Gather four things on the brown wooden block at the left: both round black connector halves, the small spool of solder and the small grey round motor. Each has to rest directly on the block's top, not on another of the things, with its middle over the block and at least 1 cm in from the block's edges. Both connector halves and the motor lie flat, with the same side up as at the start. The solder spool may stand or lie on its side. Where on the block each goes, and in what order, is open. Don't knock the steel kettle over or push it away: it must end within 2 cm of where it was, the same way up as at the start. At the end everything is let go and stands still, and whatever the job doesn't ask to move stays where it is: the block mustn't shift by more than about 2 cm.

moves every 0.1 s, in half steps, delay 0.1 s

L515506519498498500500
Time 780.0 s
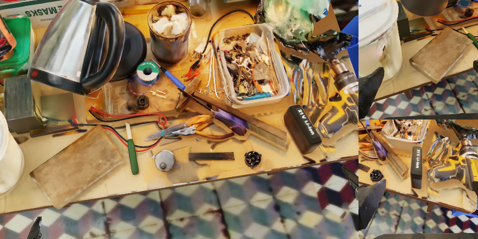C568 R587705310466560572591502541101e601665165 L424706282506561579600501492100e455660139

L530510539496494499500
L547508556496496499500e459528528
L553506559496496499500e450530532
L555510558496496499495
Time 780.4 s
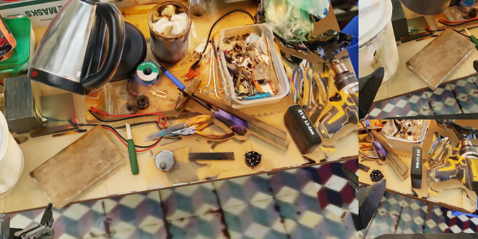C568 R587705310466560572591502541101e601665165 L428709289502564577600501497100e450664143

L555510560496496497495
L553510561496496497491e351486554
L554516554494498501494e346484574
L556518554494498501491
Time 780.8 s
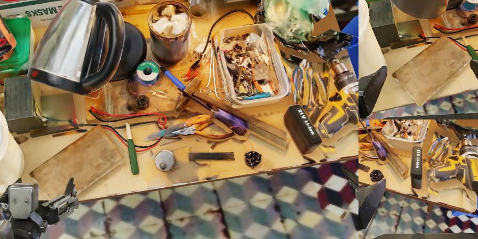C568 R587705310466560572591502541101e601665165 L437711300498566575600500502093e432667153

L554518555494496499494
L551518557494496499491e431532610
L551518557494496499494e445534615
L549518559496496501491
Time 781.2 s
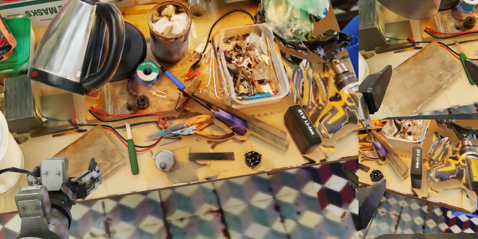C568 R587705310466560572591502541101e601665165 L447715311495570571600500507083e416672172

L549518559496496499494
L551520557494496497491e499542605
L545520558496494499494e505538604
L545520558496494501491
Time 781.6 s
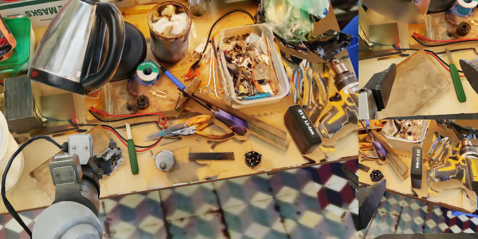C568 R587705310466560572591502541101e601665165 L456720323492573568599500512072e415682195

L547522556494496499493
L547522556494494499491e532532590
L541524557496494501494
L545524556496494499491
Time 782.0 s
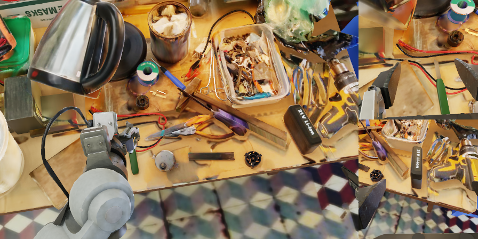C568 R587705310466560572591502541101e601665165 L466725333489576564599500516062e421689212

L540524553494494499494
L525516534e502496563
L520514528496496499500e486484562
L515512531497496504500
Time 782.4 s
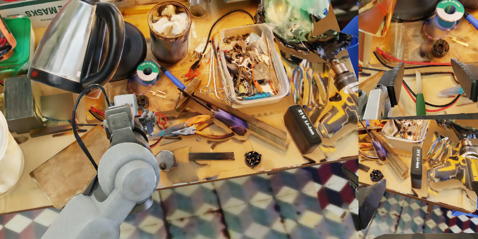C568 R587705310466560572591502541101e601665165 L471729341488578561598500520057e427691224

L525512531
L518512523498496500500e496488546
L511510518e484480548
L505504519
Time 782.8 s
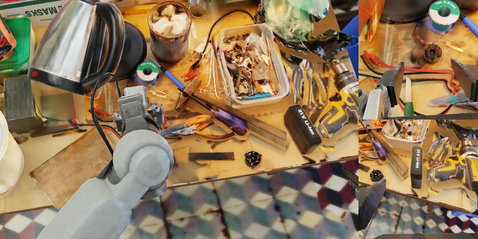C568 R587705310466560572591502541101e601665165 L476731345487579560598500522057e427690232

L506506513498498502500
L508506511e490482535
L510502512e481476539
L500500514
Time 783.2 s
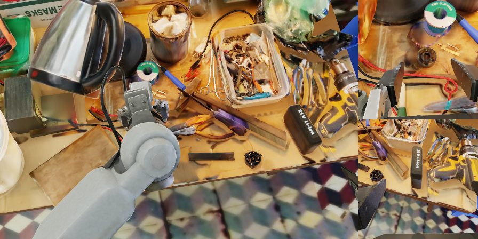C568 R587705310466560572591502541101e601665165 L478732347486580559597500523057e426688237

L504504511
L505504507
L505500505e490484523
L502498502e487484520
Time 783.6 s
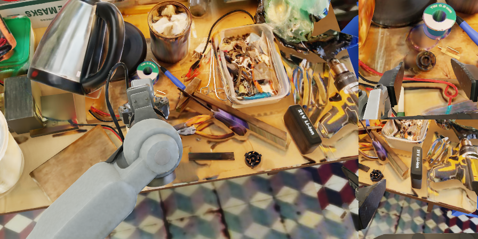C568 R587705310466560572591502541101e601665165 L479733349486580559597500523057e424686241

L495498503
hold
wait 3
L497514506498498500500
L494530511
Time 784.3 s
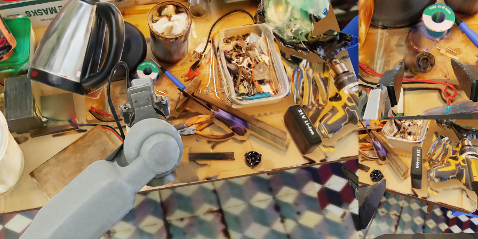C568 R587705310466560572591502541101e601665165 L478733349486580559597501523057e423684242

L496536513
L496534512e494490513
L500528510e493488515
L496526512
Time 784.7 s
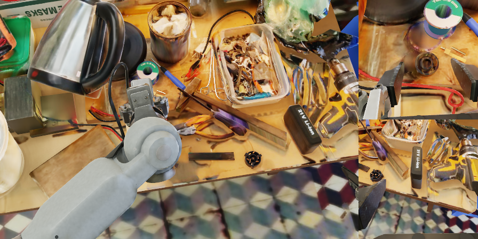C568 R587705310466560572591502541101e601665165 L477739352485580558597500524057e423684244

L497516506500500502460
L500506502500500502460
L504498501500500500460
L502500500500500500469
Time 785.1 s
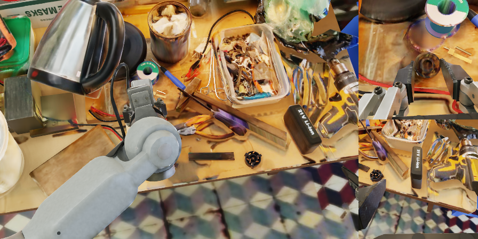C568 R587705310466560572591502541101e601665165 L477742353485580558597501524031e423683245

L502500500500500500469
L502500500500500500469
L503482496
L504468490
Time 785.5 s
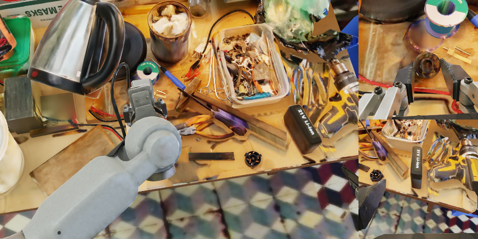C568 R587705310466560572591502541101e601665165 L477741352484580558597502524031e422683245

L508452479
L507448469e480488497
L508466479e484490499
L505486495
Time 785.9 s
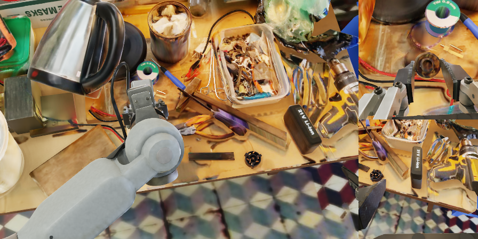C568 R587705310466560572591502541101e601665165 L478733348485580558597501524031e421682244

hold
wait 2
L480496485500504500490
L462492471500508498490
L445490463500510500490
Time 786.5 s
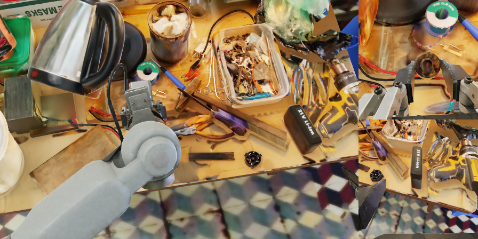C568 R587705310466560572591502541101e601665165 L474732345486580558598501521031e415679241

L445488463500512500490
L446488461500512500490e427444453
L444490460500510500490e429438452
L446490461500512500490
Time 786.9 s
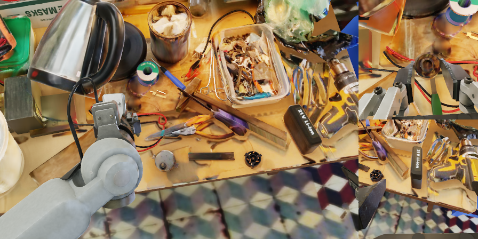C568 R587705310466560572591502541101e601665165 L463730338491580559599501514031e402669231

L446492461500512500490
L444498460500510500490
L444500460500510500490
L442504460500510500490
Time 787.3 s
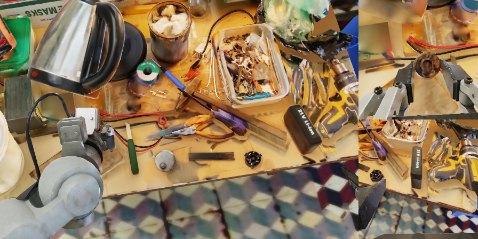C568 R587705310466560572591502541101e601665165 L452729330497580560600500506031e391656220

L440504460500510502490
L444508460500510502490
L449510465500510500490
L464510474500506500490
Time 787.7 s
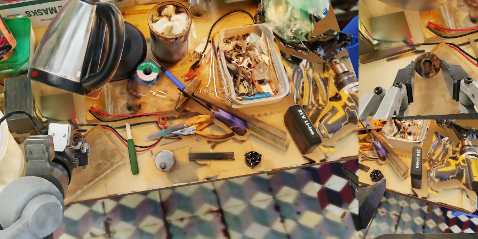C568 R587705310466560572591502541101e601665165 L442730324500580560600500499031e386645212

L475522482
L488528488500504500490
L488532488
L485524491
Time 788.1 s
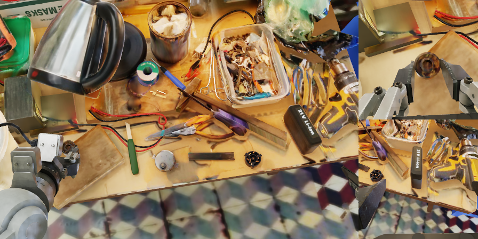C568 R587705310466560572591502541101e601665165 L438734321502579561600501496031e384640208

L493520493
L496518497
L500518498
L502516498
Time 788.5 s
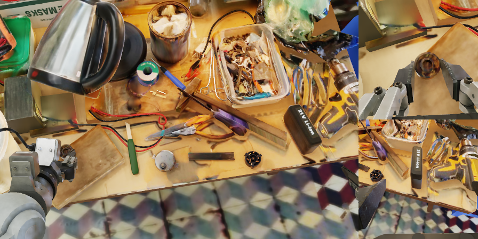C568 R587705310466560572591502541101e601665165 L437737320502579561600501496031e384640208

L502516498
L502516498
L502512498
L502506498
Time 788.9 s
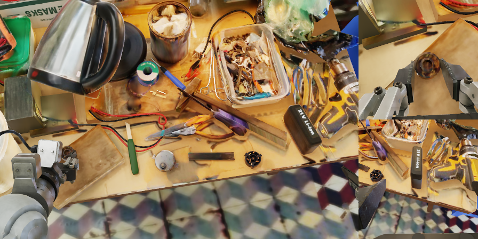C568 R587705310466560572591502541101e601665165 L437740320502580561600501496031e385641208

hold
hold
L502502500498502500515
L502502500498500500515
L500500502500500500513
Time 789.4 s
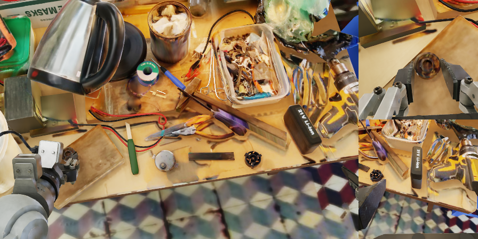C568 R587705310466560572591502541101e601665165 L437740320502580560600501496041e385642208

L500498502500500500505
hold
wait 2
L498480498
L501460496
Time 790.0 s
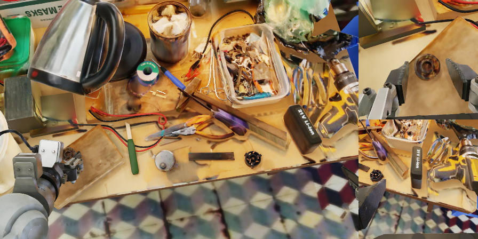C568 R587705310466560572591502541101e601665165 L437740320502580560600500496045e385641208

L513440496
L526436492
L521458495
L510482500
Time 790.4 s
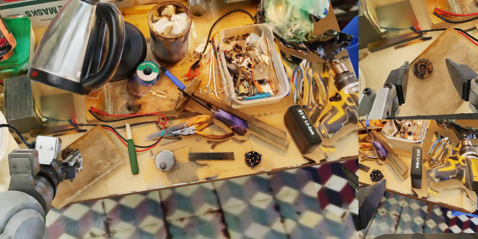C568 R587705310466560572591502541101e601665165 L440729319502580560600500496045e384637207

hold
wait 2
L520498513502494500500
L538498529504490501500
L563496539504490499500
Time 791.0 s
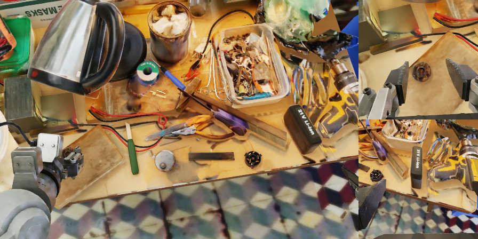C568 R587705310466560572591502541101e601665165 L442729321499579561600502500045e385642210

L560496540504488499500
L562496543504486499500
L560498540502486498500
L560498542502488498509
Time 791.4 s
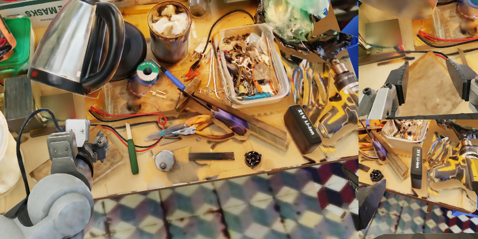C568 R587705310466560572591502541101e601665165 L452728328493578562600502509045e391656219

L555498546504488499509
L555502546504488501511
L553502547504486501507
L551502549504486499509
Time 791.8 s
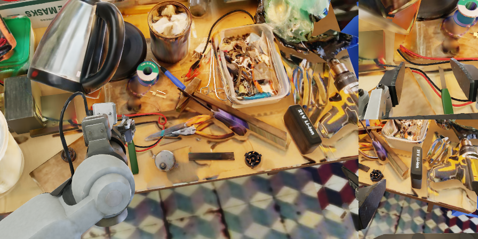C568 R587705310466560572591502541101e601665165 L463727337487576563598502518056e402670230

L548502551504488499506
L544504554502488500508
L542506556502488500506
L539506559504488501508e571534546
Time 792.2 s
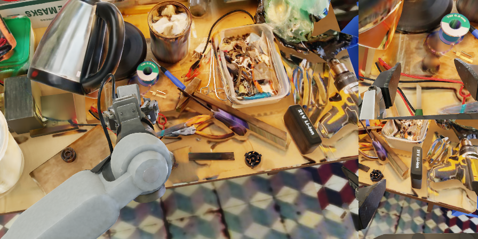C568 R587705310466560572591502541101e601665165 L472727347481575564596501527066e415679241

L533510556502490500506e568530540
L520508536500494500500
L509506532500494502500
L511506534502494500500
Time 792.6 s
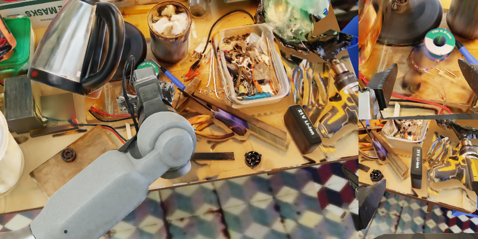C568 R587705310466560572591502541101e601665165 L478728357477574563595501533073e427683249

L515506535
L510506528500498500500
L508504524500498500500
L509504520e523508508
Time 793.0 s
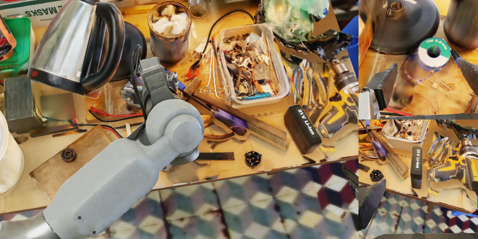C568 R587705310466560572591502541101e601665165 L480729363476574563594501535073e431684253

L506504515502498500500e519508505
L506506511
L506508511
L508504513
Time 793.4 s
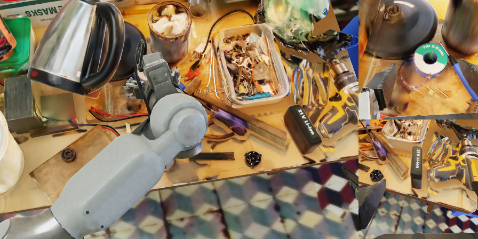C568 R587705310466560572591502541101e601665165 L480730365475573563593501536073e434684254

L506502513500498500500
L507502509
L504502503
hold
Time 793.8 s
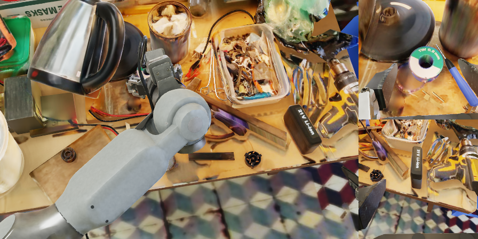C568 R587705310466560572591502541101e601665165 L481730367475573563593501536073e435684256

hold
L497514508
L493526515
L493532517
L495528517
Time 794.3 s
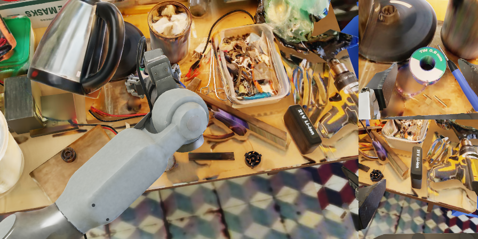C568 R587705310466560572591502541101e601665165 L480733369474573563593501537073e435684256

L497524516
L498522514
L501512508500500500460
L501504504500500500460
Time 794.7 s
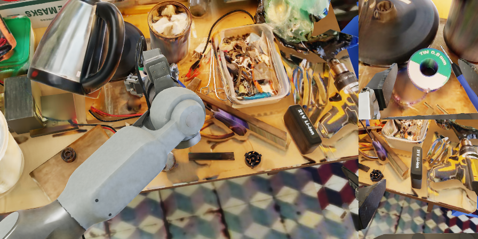C568 R587705310466560572591502541101e601665165 L479737371474573563593501537068e436684257

L504500503500500500460
L504500501500500500460
L504500501500500500460
L502500500500500500460
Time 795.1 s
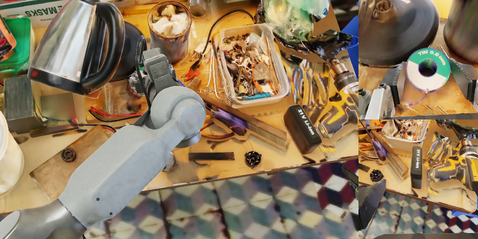C568 R587705310466560572591502541101e601665165 L479738372474573563593501537052e436684257

L503484494
L506466489
L512452478
L513448468
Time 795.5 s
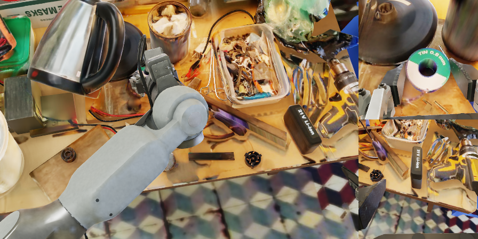C568 R587705310466560572591502541101e601665165 L480734370474573563593502537052e436684257

L510468477
L508488491
L496500497
L496502497
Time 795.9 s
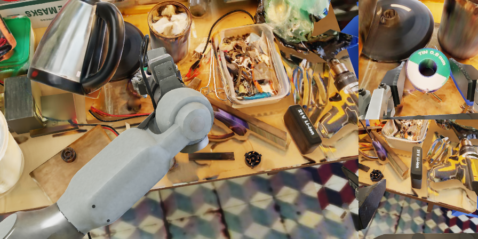C568 R587705310466560572591502541101e601665165 L482728367474573563593501537052e435684256

hold
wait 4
L496496477500504500490
L489490454500506500490
L484488439500508500490
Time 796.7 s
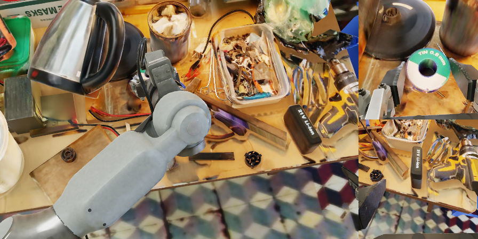C568 R587705310466560572591502541101e601665165 L480728364475573563593501536052e433684254

L484488435502512498490
L476490435502514500490
L474492437500514500490e440490433
L469494442500516500490e436480433
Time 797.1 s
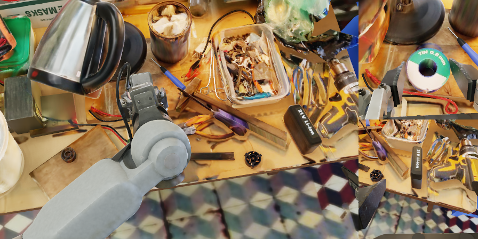C568 R587705310466560572591502541101e601665165 L475726351480573565596501528052e421682243

L460496447500518498490
L449498451500518500490
L447498455500518500490
L446502459500520500490
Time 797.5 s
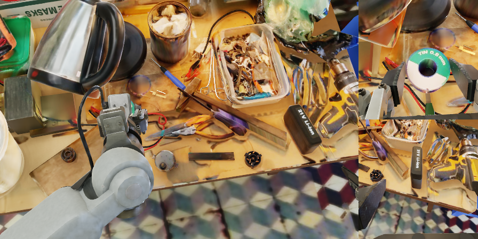C568 R587705310466560572591502541101e601665165 L467726341488573567599501516052e407675230

L444504460500520500490
L441506464502518502490
L446504469502516500490
L463504476500512500490
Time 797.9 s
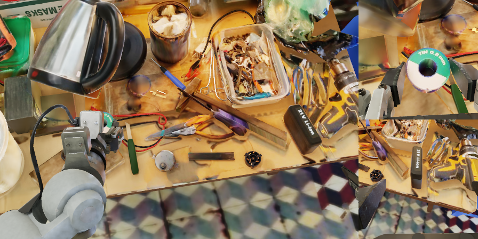C568 R587705310466560572591502541101e601665165 L456727333498573568600501502052e394661218

L474514486500506502490
L487524492500506500490
L487530492
L485524493
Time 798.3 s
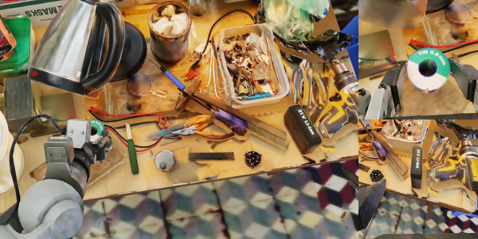C568 R587705310466560572591502541101e601665165 L452730330502573568600501496052e390654213

L494520497
L496518497
L500516500
L502516500
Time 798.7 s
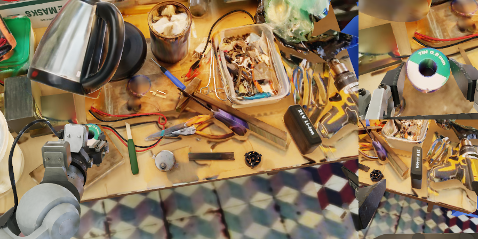C568 R587705310466560572591502541101e601665165 L450733330502573568600501496052e390654212

L504516501
L502516500
L504510501
L502504500
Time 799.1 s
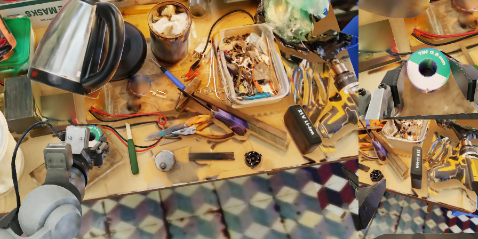C568 R587705310466560572591502541101e601665165 L450736330502573568600501496052e390655212

hold
hold
hold
L502502500500502500515
L502502500500502500515
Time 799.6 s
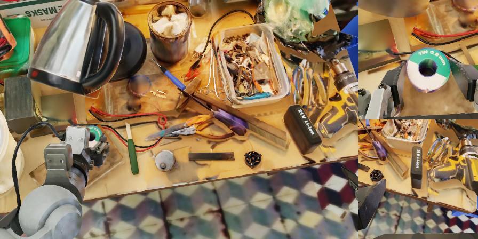C568 R587705310466560572591502541101e601665165 L450736330502573568600501496052e390655212

L500502500500500500513
hold
hold
hold
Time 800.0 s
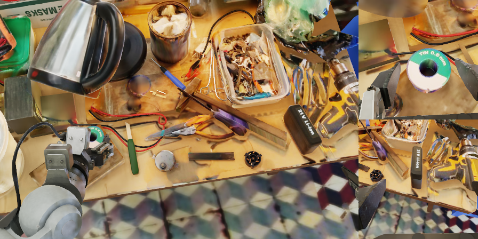C568 R587705310466560572591502541101e601665165 L450736330502573568600501496066e390655212

hold
L500484500
L500468498
L511452496
L522448491
L519466493
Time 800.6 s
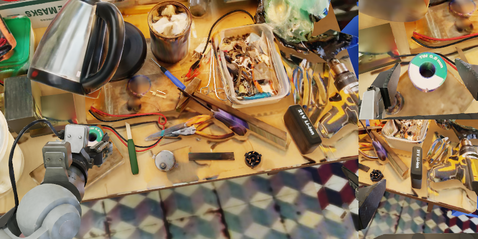C568 R587705310466560572591502541101e601665165 L452730328502574568600501496066e389653212

L508484499
hold
hold
L523502494496496499500
L549504486492490499500
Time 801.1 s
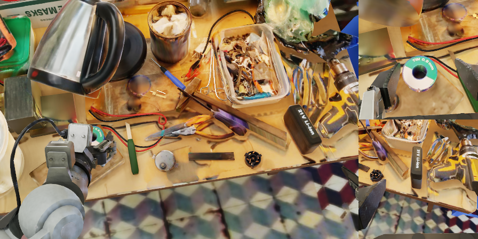C568 R587705310466560572591502541101e601665165 L453728328501574568600501497066e390655213

L576504480492490497500
L581508479490488496500
L579514477488488496500
L581516479490490496500
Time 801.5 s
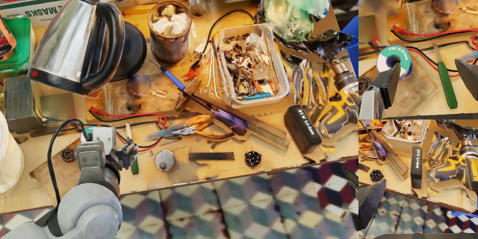C568 R587705310466560572591502541101e601665165 L465730324495578562600501507066e398667219

L575518478490488498505
L573524478490488498505
L547518485494494497500
L536518488494494497500
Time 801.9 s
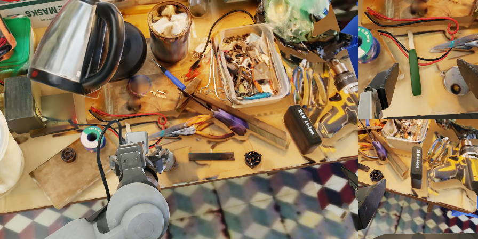C568 R587705310466560572591502541101e601665165 L480733320492582557599500514070e411681226

L532518489494492499500
L543518487492494499500
L528516488494496499500
L524512492496496499500
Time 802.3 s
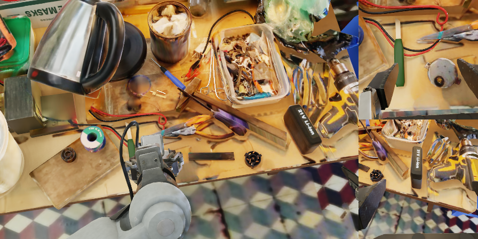C568 R587705310466560572591502541101e601665165 L485736318489584554598500519070e418685228

L517512493
L517510495498498500500
L511510494
L513508494498498500500
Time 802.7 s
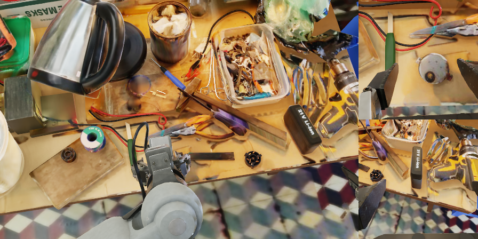C568 R587705310466560572591502541101e601665165 L488737317488585552598501521070e422688229

L513508494496496499500
L513508494
L511506496
L505504497
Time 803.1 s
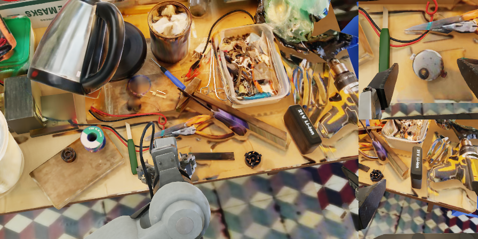C568 R587705310466560572591502541101e601665165 L491738317488585550597501522070e424689230

hold
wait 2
L502514502
L501528506
L501536506
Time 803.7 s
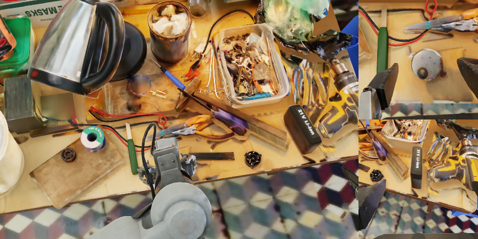C568 R587705310466560572591502541101e601665165 L491741317488585551597501523070e425689230

L499534506
L499528504
L500524502e511510486
L502514500500500500460e511510486
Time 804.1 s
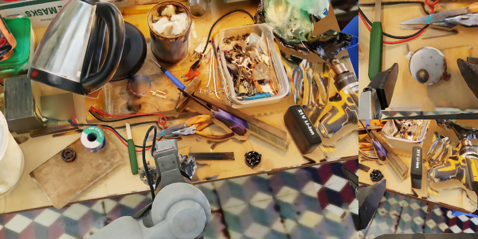C568 R587705310466560572591502541101e601665165 L491746318487585551597501523070e425690229

L502508498498498498460
L502500502500500498460
L500498502500500500460
L500500502500500500460
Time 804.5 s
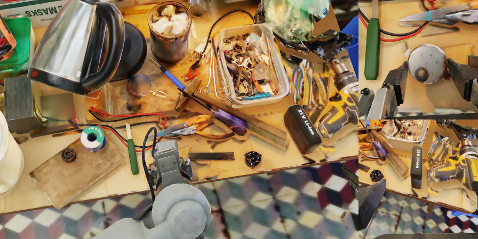C568 R587705310466560572591502541101e601665165 L491747318487586550597501523048e426691227

L500500502500500500460
L500476500
L498452500
L491426503
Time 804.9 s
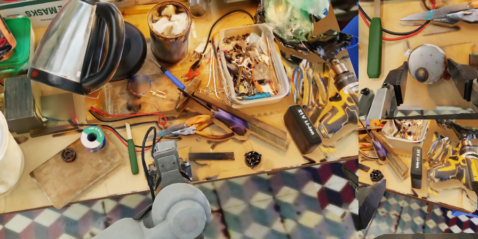C568 R587705310466560572591502541101e601665165 L491745317487586549597501523048e427691226

L483416503
L487444506
L497482495e560536441
L502508488495496495490e506504487
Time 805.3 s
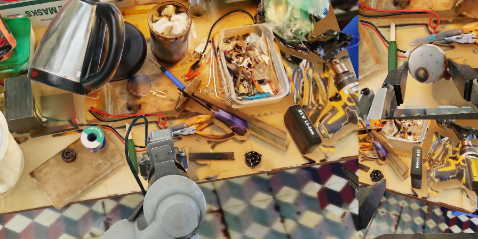C568 R587705310466560572591502541101e601665165 L489733318487585551598501522048e435696219

L494500499e469488517
L495496503e470488519
Le473488518
Le470488519
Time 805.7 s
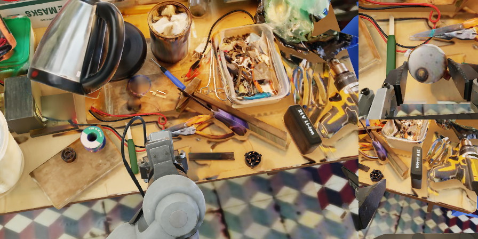C568 R587705310466560572591502541101e601665165 L489734318488586550597501523048e437697216

Le470488519
L479496494500504500490
L455490489500506500490
L435488487502508502490e402454490
L435486487502510500490e388440494
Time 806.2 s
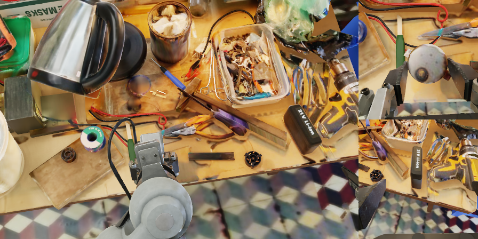C568 R587705310466560572591502541101e601665165 L483733316490586550598500520048e431694214

L431484489502512502490
L433484489502512500490
L431490487500510500490e402418480
L430494484500510502490e401404484
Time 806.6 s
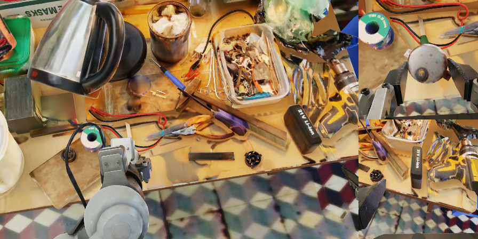C568 R587705310466560572591502541101e601665165 L470731313494586551599500512048e412682210

L429492488502510502490
L434496485500510502490
L432502483500510502490e431392476
L432504485500510500490e435384479
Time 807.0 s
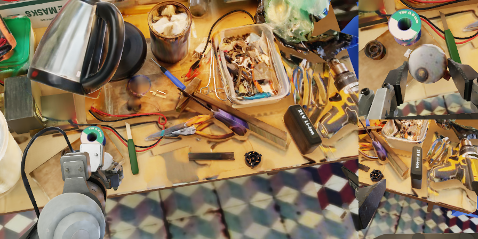C568 R587705310466560572591502541101e601665165 L457730310498586552600500504048e396663205

L430508484500510502490
L435512487500508502490
L451512488500506502490
L467520492
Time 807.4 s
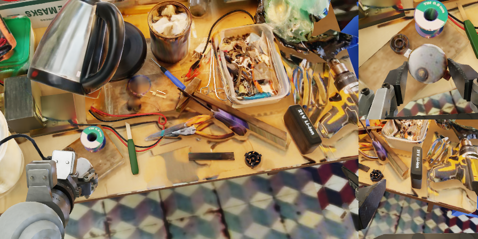C568 R587705310466560572591502541101e601665165 L445731307501585552600500497048e386644201

L481526495
L485530495498502502490
L487524496e495488505
L492520497e497492508
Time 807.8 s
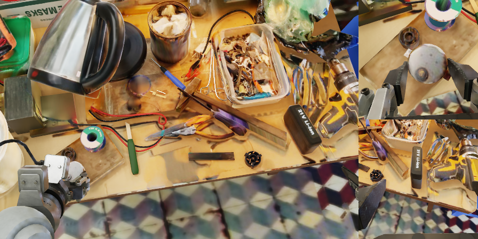C568 R587705310466560572591502541101e601665165 L442736307502586552600501495048e386642200

L494516499
L498514502
L500514502
L500514502
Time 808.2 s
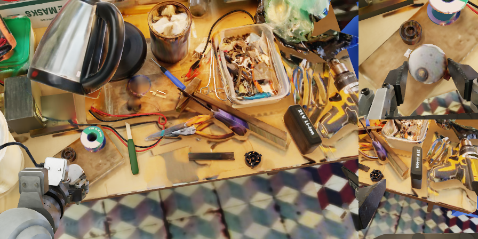C568 R587705310466560572591502541101e601665165 L441738307501586552600501495048e385642201

L500514500
L500510498
L500506498
hold
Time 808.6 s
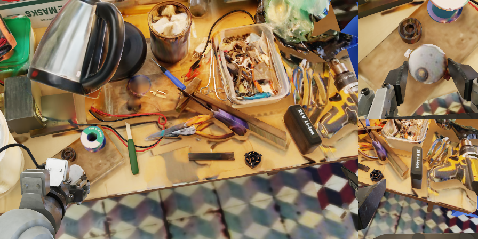C568 R587705310466560572591502541101e601665165 L441740307501586552600501495048e386643201

hold
L500502500500500498514
L500502500500500498514
L498502500500500500512
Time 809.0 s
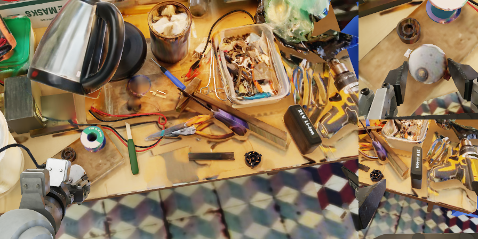C568 R587705310466560572591502541101e601665165 L441740307502586552600501495057e386643201

hold
hold
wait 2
L500480498
L503460496
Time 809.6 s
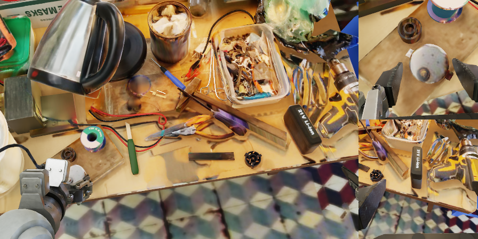C568 R587705310466560572591502541101e601665165 L441740307502586552600501496060e385642201

L513440496
L523434494
L519456497
L508482501
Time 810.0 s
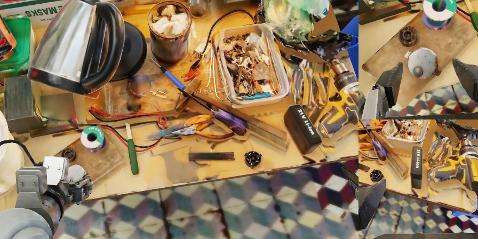C568 R587705310466560572591502541101e601665165 L443730305502586551600501496060e384638201

hold
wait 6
L526500504500502500500
L552502507500506500500
L576502508500510498500
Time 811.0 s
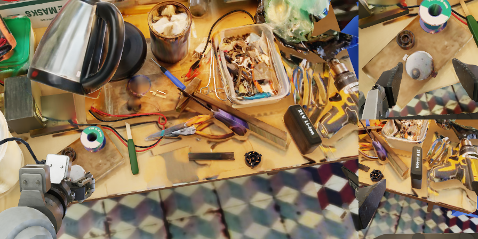C568 R587705310466560572591502541101e601665165 L446729306501586552600502495060e385640202

L576502508500510498500
L577502511500510498500
L577502511500508498500
L577502511500508498500e520546552
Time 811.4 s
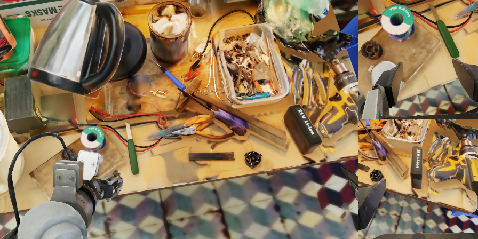C568 R587705310466560572591502541101e601665165 L460730307505586551599501488060e389653207

L577504511500510500500e519536558
L575506510500510500500
L576508508500510498500
L574508508500510500500
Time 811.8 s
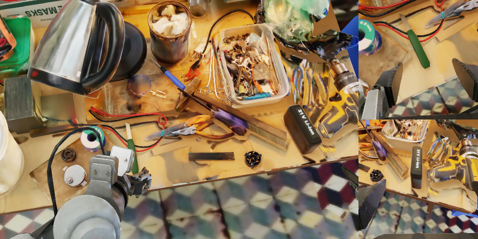C568 R587705310466560572591502541101e601665165 L475730309508586551598501482060e394662217

L571508510500508500500e528530561
L575508510500508498500e525520567
L571510510500510500500
L574512508500510500500
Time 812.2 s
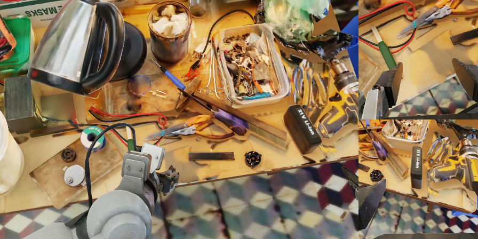C568 R587705310466560572591502541101e601665165 L491732312512585551597501475060e402670228

L574512508500510500500
L571512510500510500500e536514565
L571512510500508500500e533504572
L569514511500508502500
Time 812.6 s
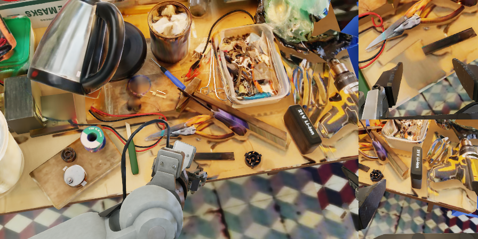C568 R587705310466560572591502541101e601665165 L505733314515585550595501470060e410675238

L574516508500510500500
L571516510500510500500
L571516510500508500500e542498564
L571516510500508500500e541490570
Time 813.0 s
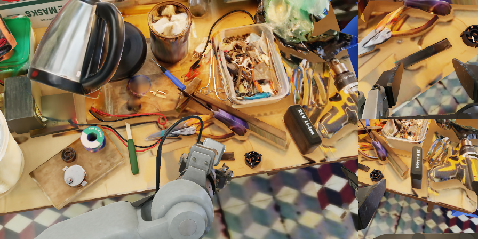C568 R587705310466560572591502541101e601665165 L517736315518585549593500464060e417678247

L565514511500510502500
L541512507500506502500
L536510504500504500500
L536512504500504500500e520476550
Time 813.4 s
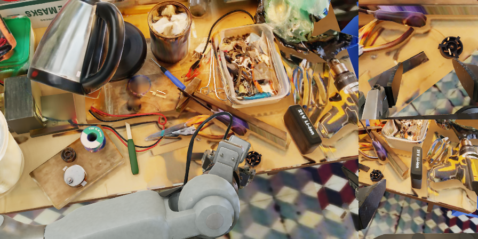C568 R587705310466560572591502541101e601665165 L529738317520586548592501460060e425677258

L540510505500506500500e520468560
L527506509502506502500
L524506504
L522506500e515480533
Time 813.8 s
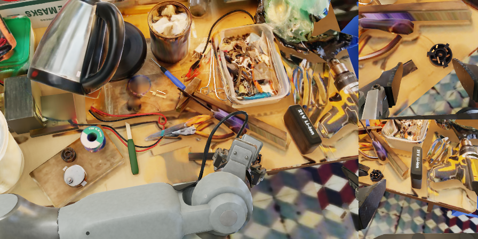C568 R587705310466560572591502541101e601665165 L534739318521586547590501457060e428673265

L520506501500502500500e510472536
L515504505
L516504503
L516504501498502500500
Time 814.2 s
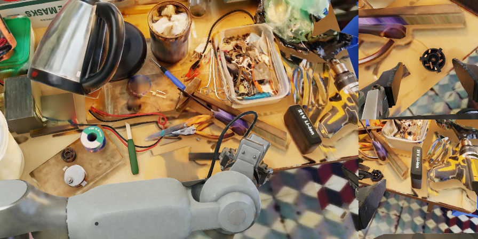C568 R587705310466560572591502541101e601665165 L538740318522586547590501456060e431670270

L514504500e508480524
L510502502500502500500e504476525
L506502501
L502504498
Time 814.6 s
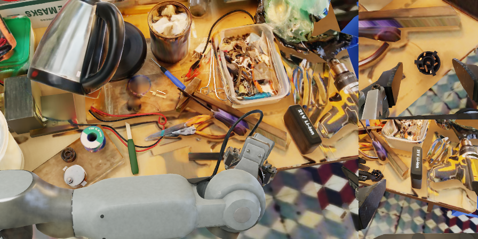C568 R587705310466560572591502541101e601665165 L539740318522586547590501456060e432668272

L504502499
L504500499
L504500499
hold
hold
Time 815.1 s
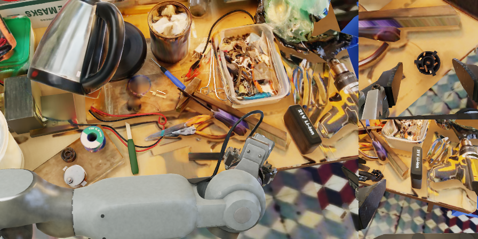C568 R587705310466560572591502541101e601665165 L540740318522586547590501456060e432668273

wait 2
L506518503
L509534508
L505540507
L501536506
L500520502500500500460
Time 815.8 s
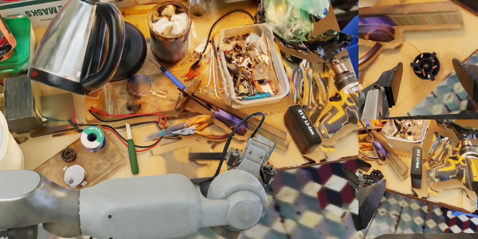C568 R587705310466560572591502541101e601665165 L541746320522586547589501455060e434669273

L498508500500500500460
L500502500500500500460
L498502500500500500466
L498502500500500500466
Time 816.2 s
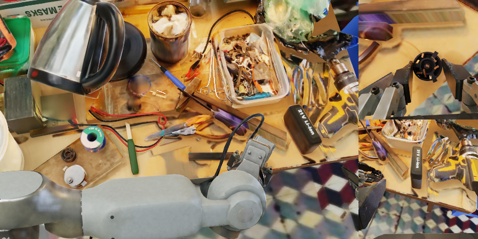C568 R587705310466560572591502541101e601665165 L541747320522586546589501455035e434670272

L498502500500500500466
L492476497
L488452496
L482426499
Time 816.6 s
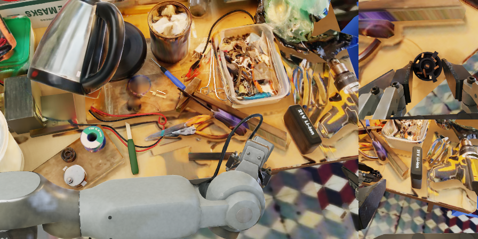C568 R587705310466560572591502541101e601665165 L540745319522586546590501455035e433669272

L471418501
L479446503
L495474503e490482509
L502494498e499490508
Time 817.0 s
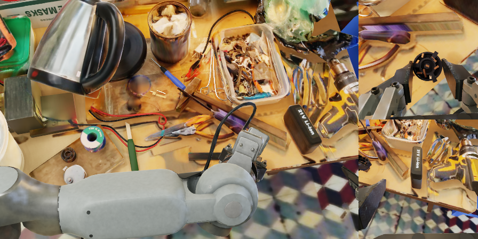C568 R587705310466560572591502541101e601665165 L536734319522586546590501456035e428665273

L502496502
hold
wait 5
L476498498500494500490
L450494498500488500490
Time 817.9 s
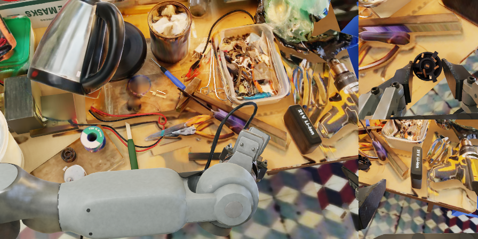C568 R587705310466560572591502541101e601665165 L536733319522586547590501456035e427664273

L432494497500484500490
L432492497500482500490
L430492496500482500490
L432490497500482498490
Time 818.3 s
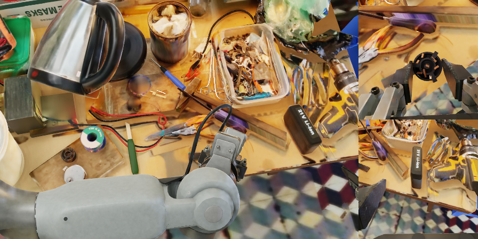C568 R587705310466560572591502541101e601665165 L522732319516586549594501467035e419662268

L430492496500482498490
L430494496500484500490
L427494498500484500490
L427494498498482500490
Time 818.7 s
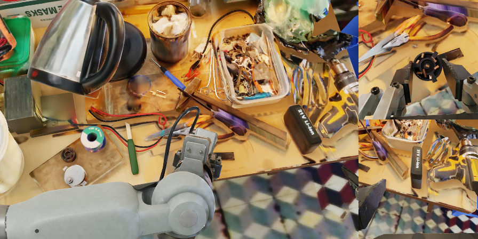C568 R587705310466560572591502541101e601665165 L508731318510585551598501479035e411660261

L428496496498482500490
L429496498500482500490
L430498496500482500490
L430498496500482500490
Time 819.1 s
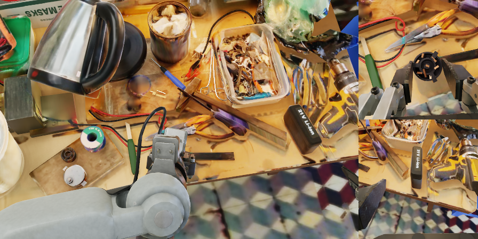C568 R587705310466560572591502541101e601665165 L494730318504586551600501491035e403657254

L428500496500482500490
L427502498500482500490e469492452
L429504498500482500490e472492451
L429504498500482500490
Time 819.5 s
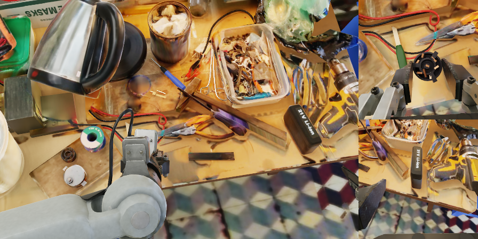C568 R587705310466560572591502541101e601665165 L481730318498586551600501502035e398654247

L429502498500482500490
L430504496500482498490
L432506497500482498490
L436508497500484500490
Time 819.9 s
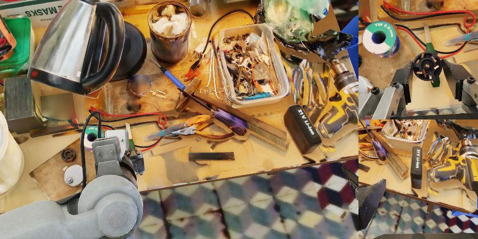C568 R587705310466560572591502541101e601665165 L467731317492586551599501514035e393651240

L456504499500490500490
L470516499500492500490
L480526501
L480530499500496502490
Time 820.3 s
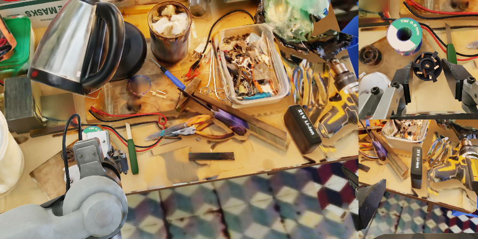C568 R587705310466560572591502541101e601665165 L460733317489585551598500521035e390649235

L482524497
L490520498
L496518499
L498516498e503512492
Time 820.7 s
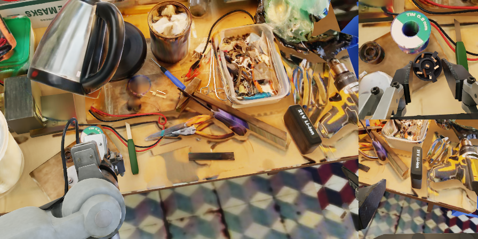C568 R587705310466560572591502541101e601665165 L458737317488585550597501522035e391650235

L498516498e503512492
L498516500
L498514502
L500510500
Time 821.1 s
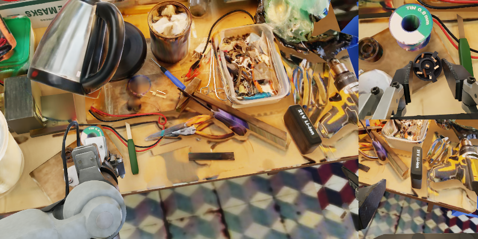C568 R587705310466560572591502541101e601665165 L457740317487586550597501522035e391652234

L500506498
hold
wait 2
L500502500500498500514
L500502500500498500514
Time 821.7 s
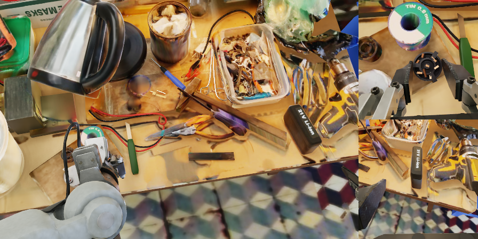C568 R587705310466560572591502541101e601665165 L457740317487585550597501523035e391652234

L500502500500500500513
hold
hold
hold
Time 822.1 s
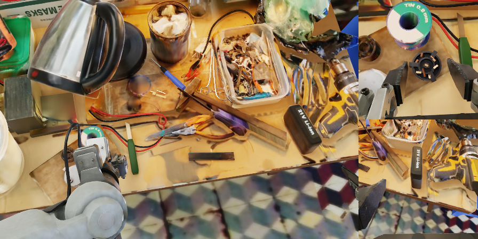C568 R587705310466560572591502541101e601665165 L458741317487585550597501523048e391651234

hold
L499472496
L499446492
L507420481
L511410467
L514418464
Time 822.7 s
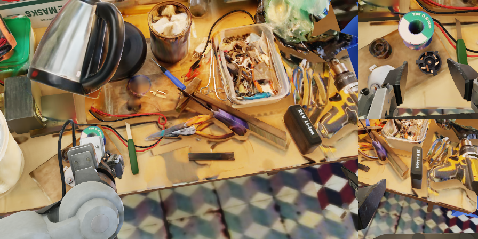C568 R587705310466560572591502541101e601665165 L457728312486586550597502524048e389648232

L513426470
L509458483
L507482497
L502496500
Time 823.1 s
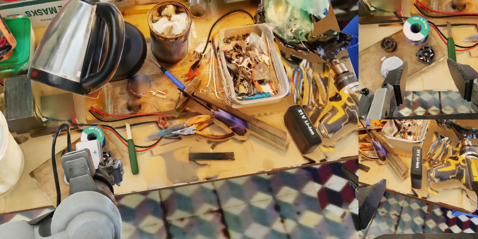C568 R587705310466560572591502541101e601665165 L459720308487585550597501523048e387644230

hold
hold
hold
hold
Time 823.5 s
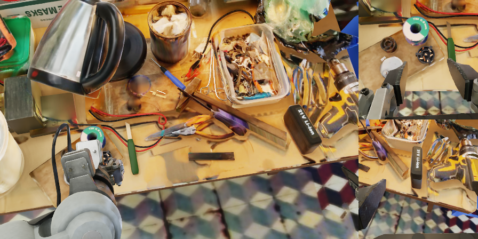C568 R587705310466560572591502541101e601665165 L459719308487585550597501523048e387644230

hold
hold
hold
hold
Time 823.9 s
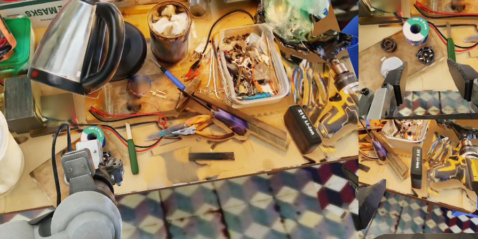C568 R587705310466560572591502541101e601665165 L459719308487585550597501523048e387644230

hold
hold
hold
hold
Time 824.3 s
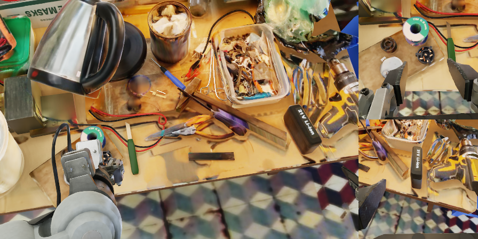C568 R587705310466560572591502541101e601665165 L459719308487585550597501523048e387644230

done
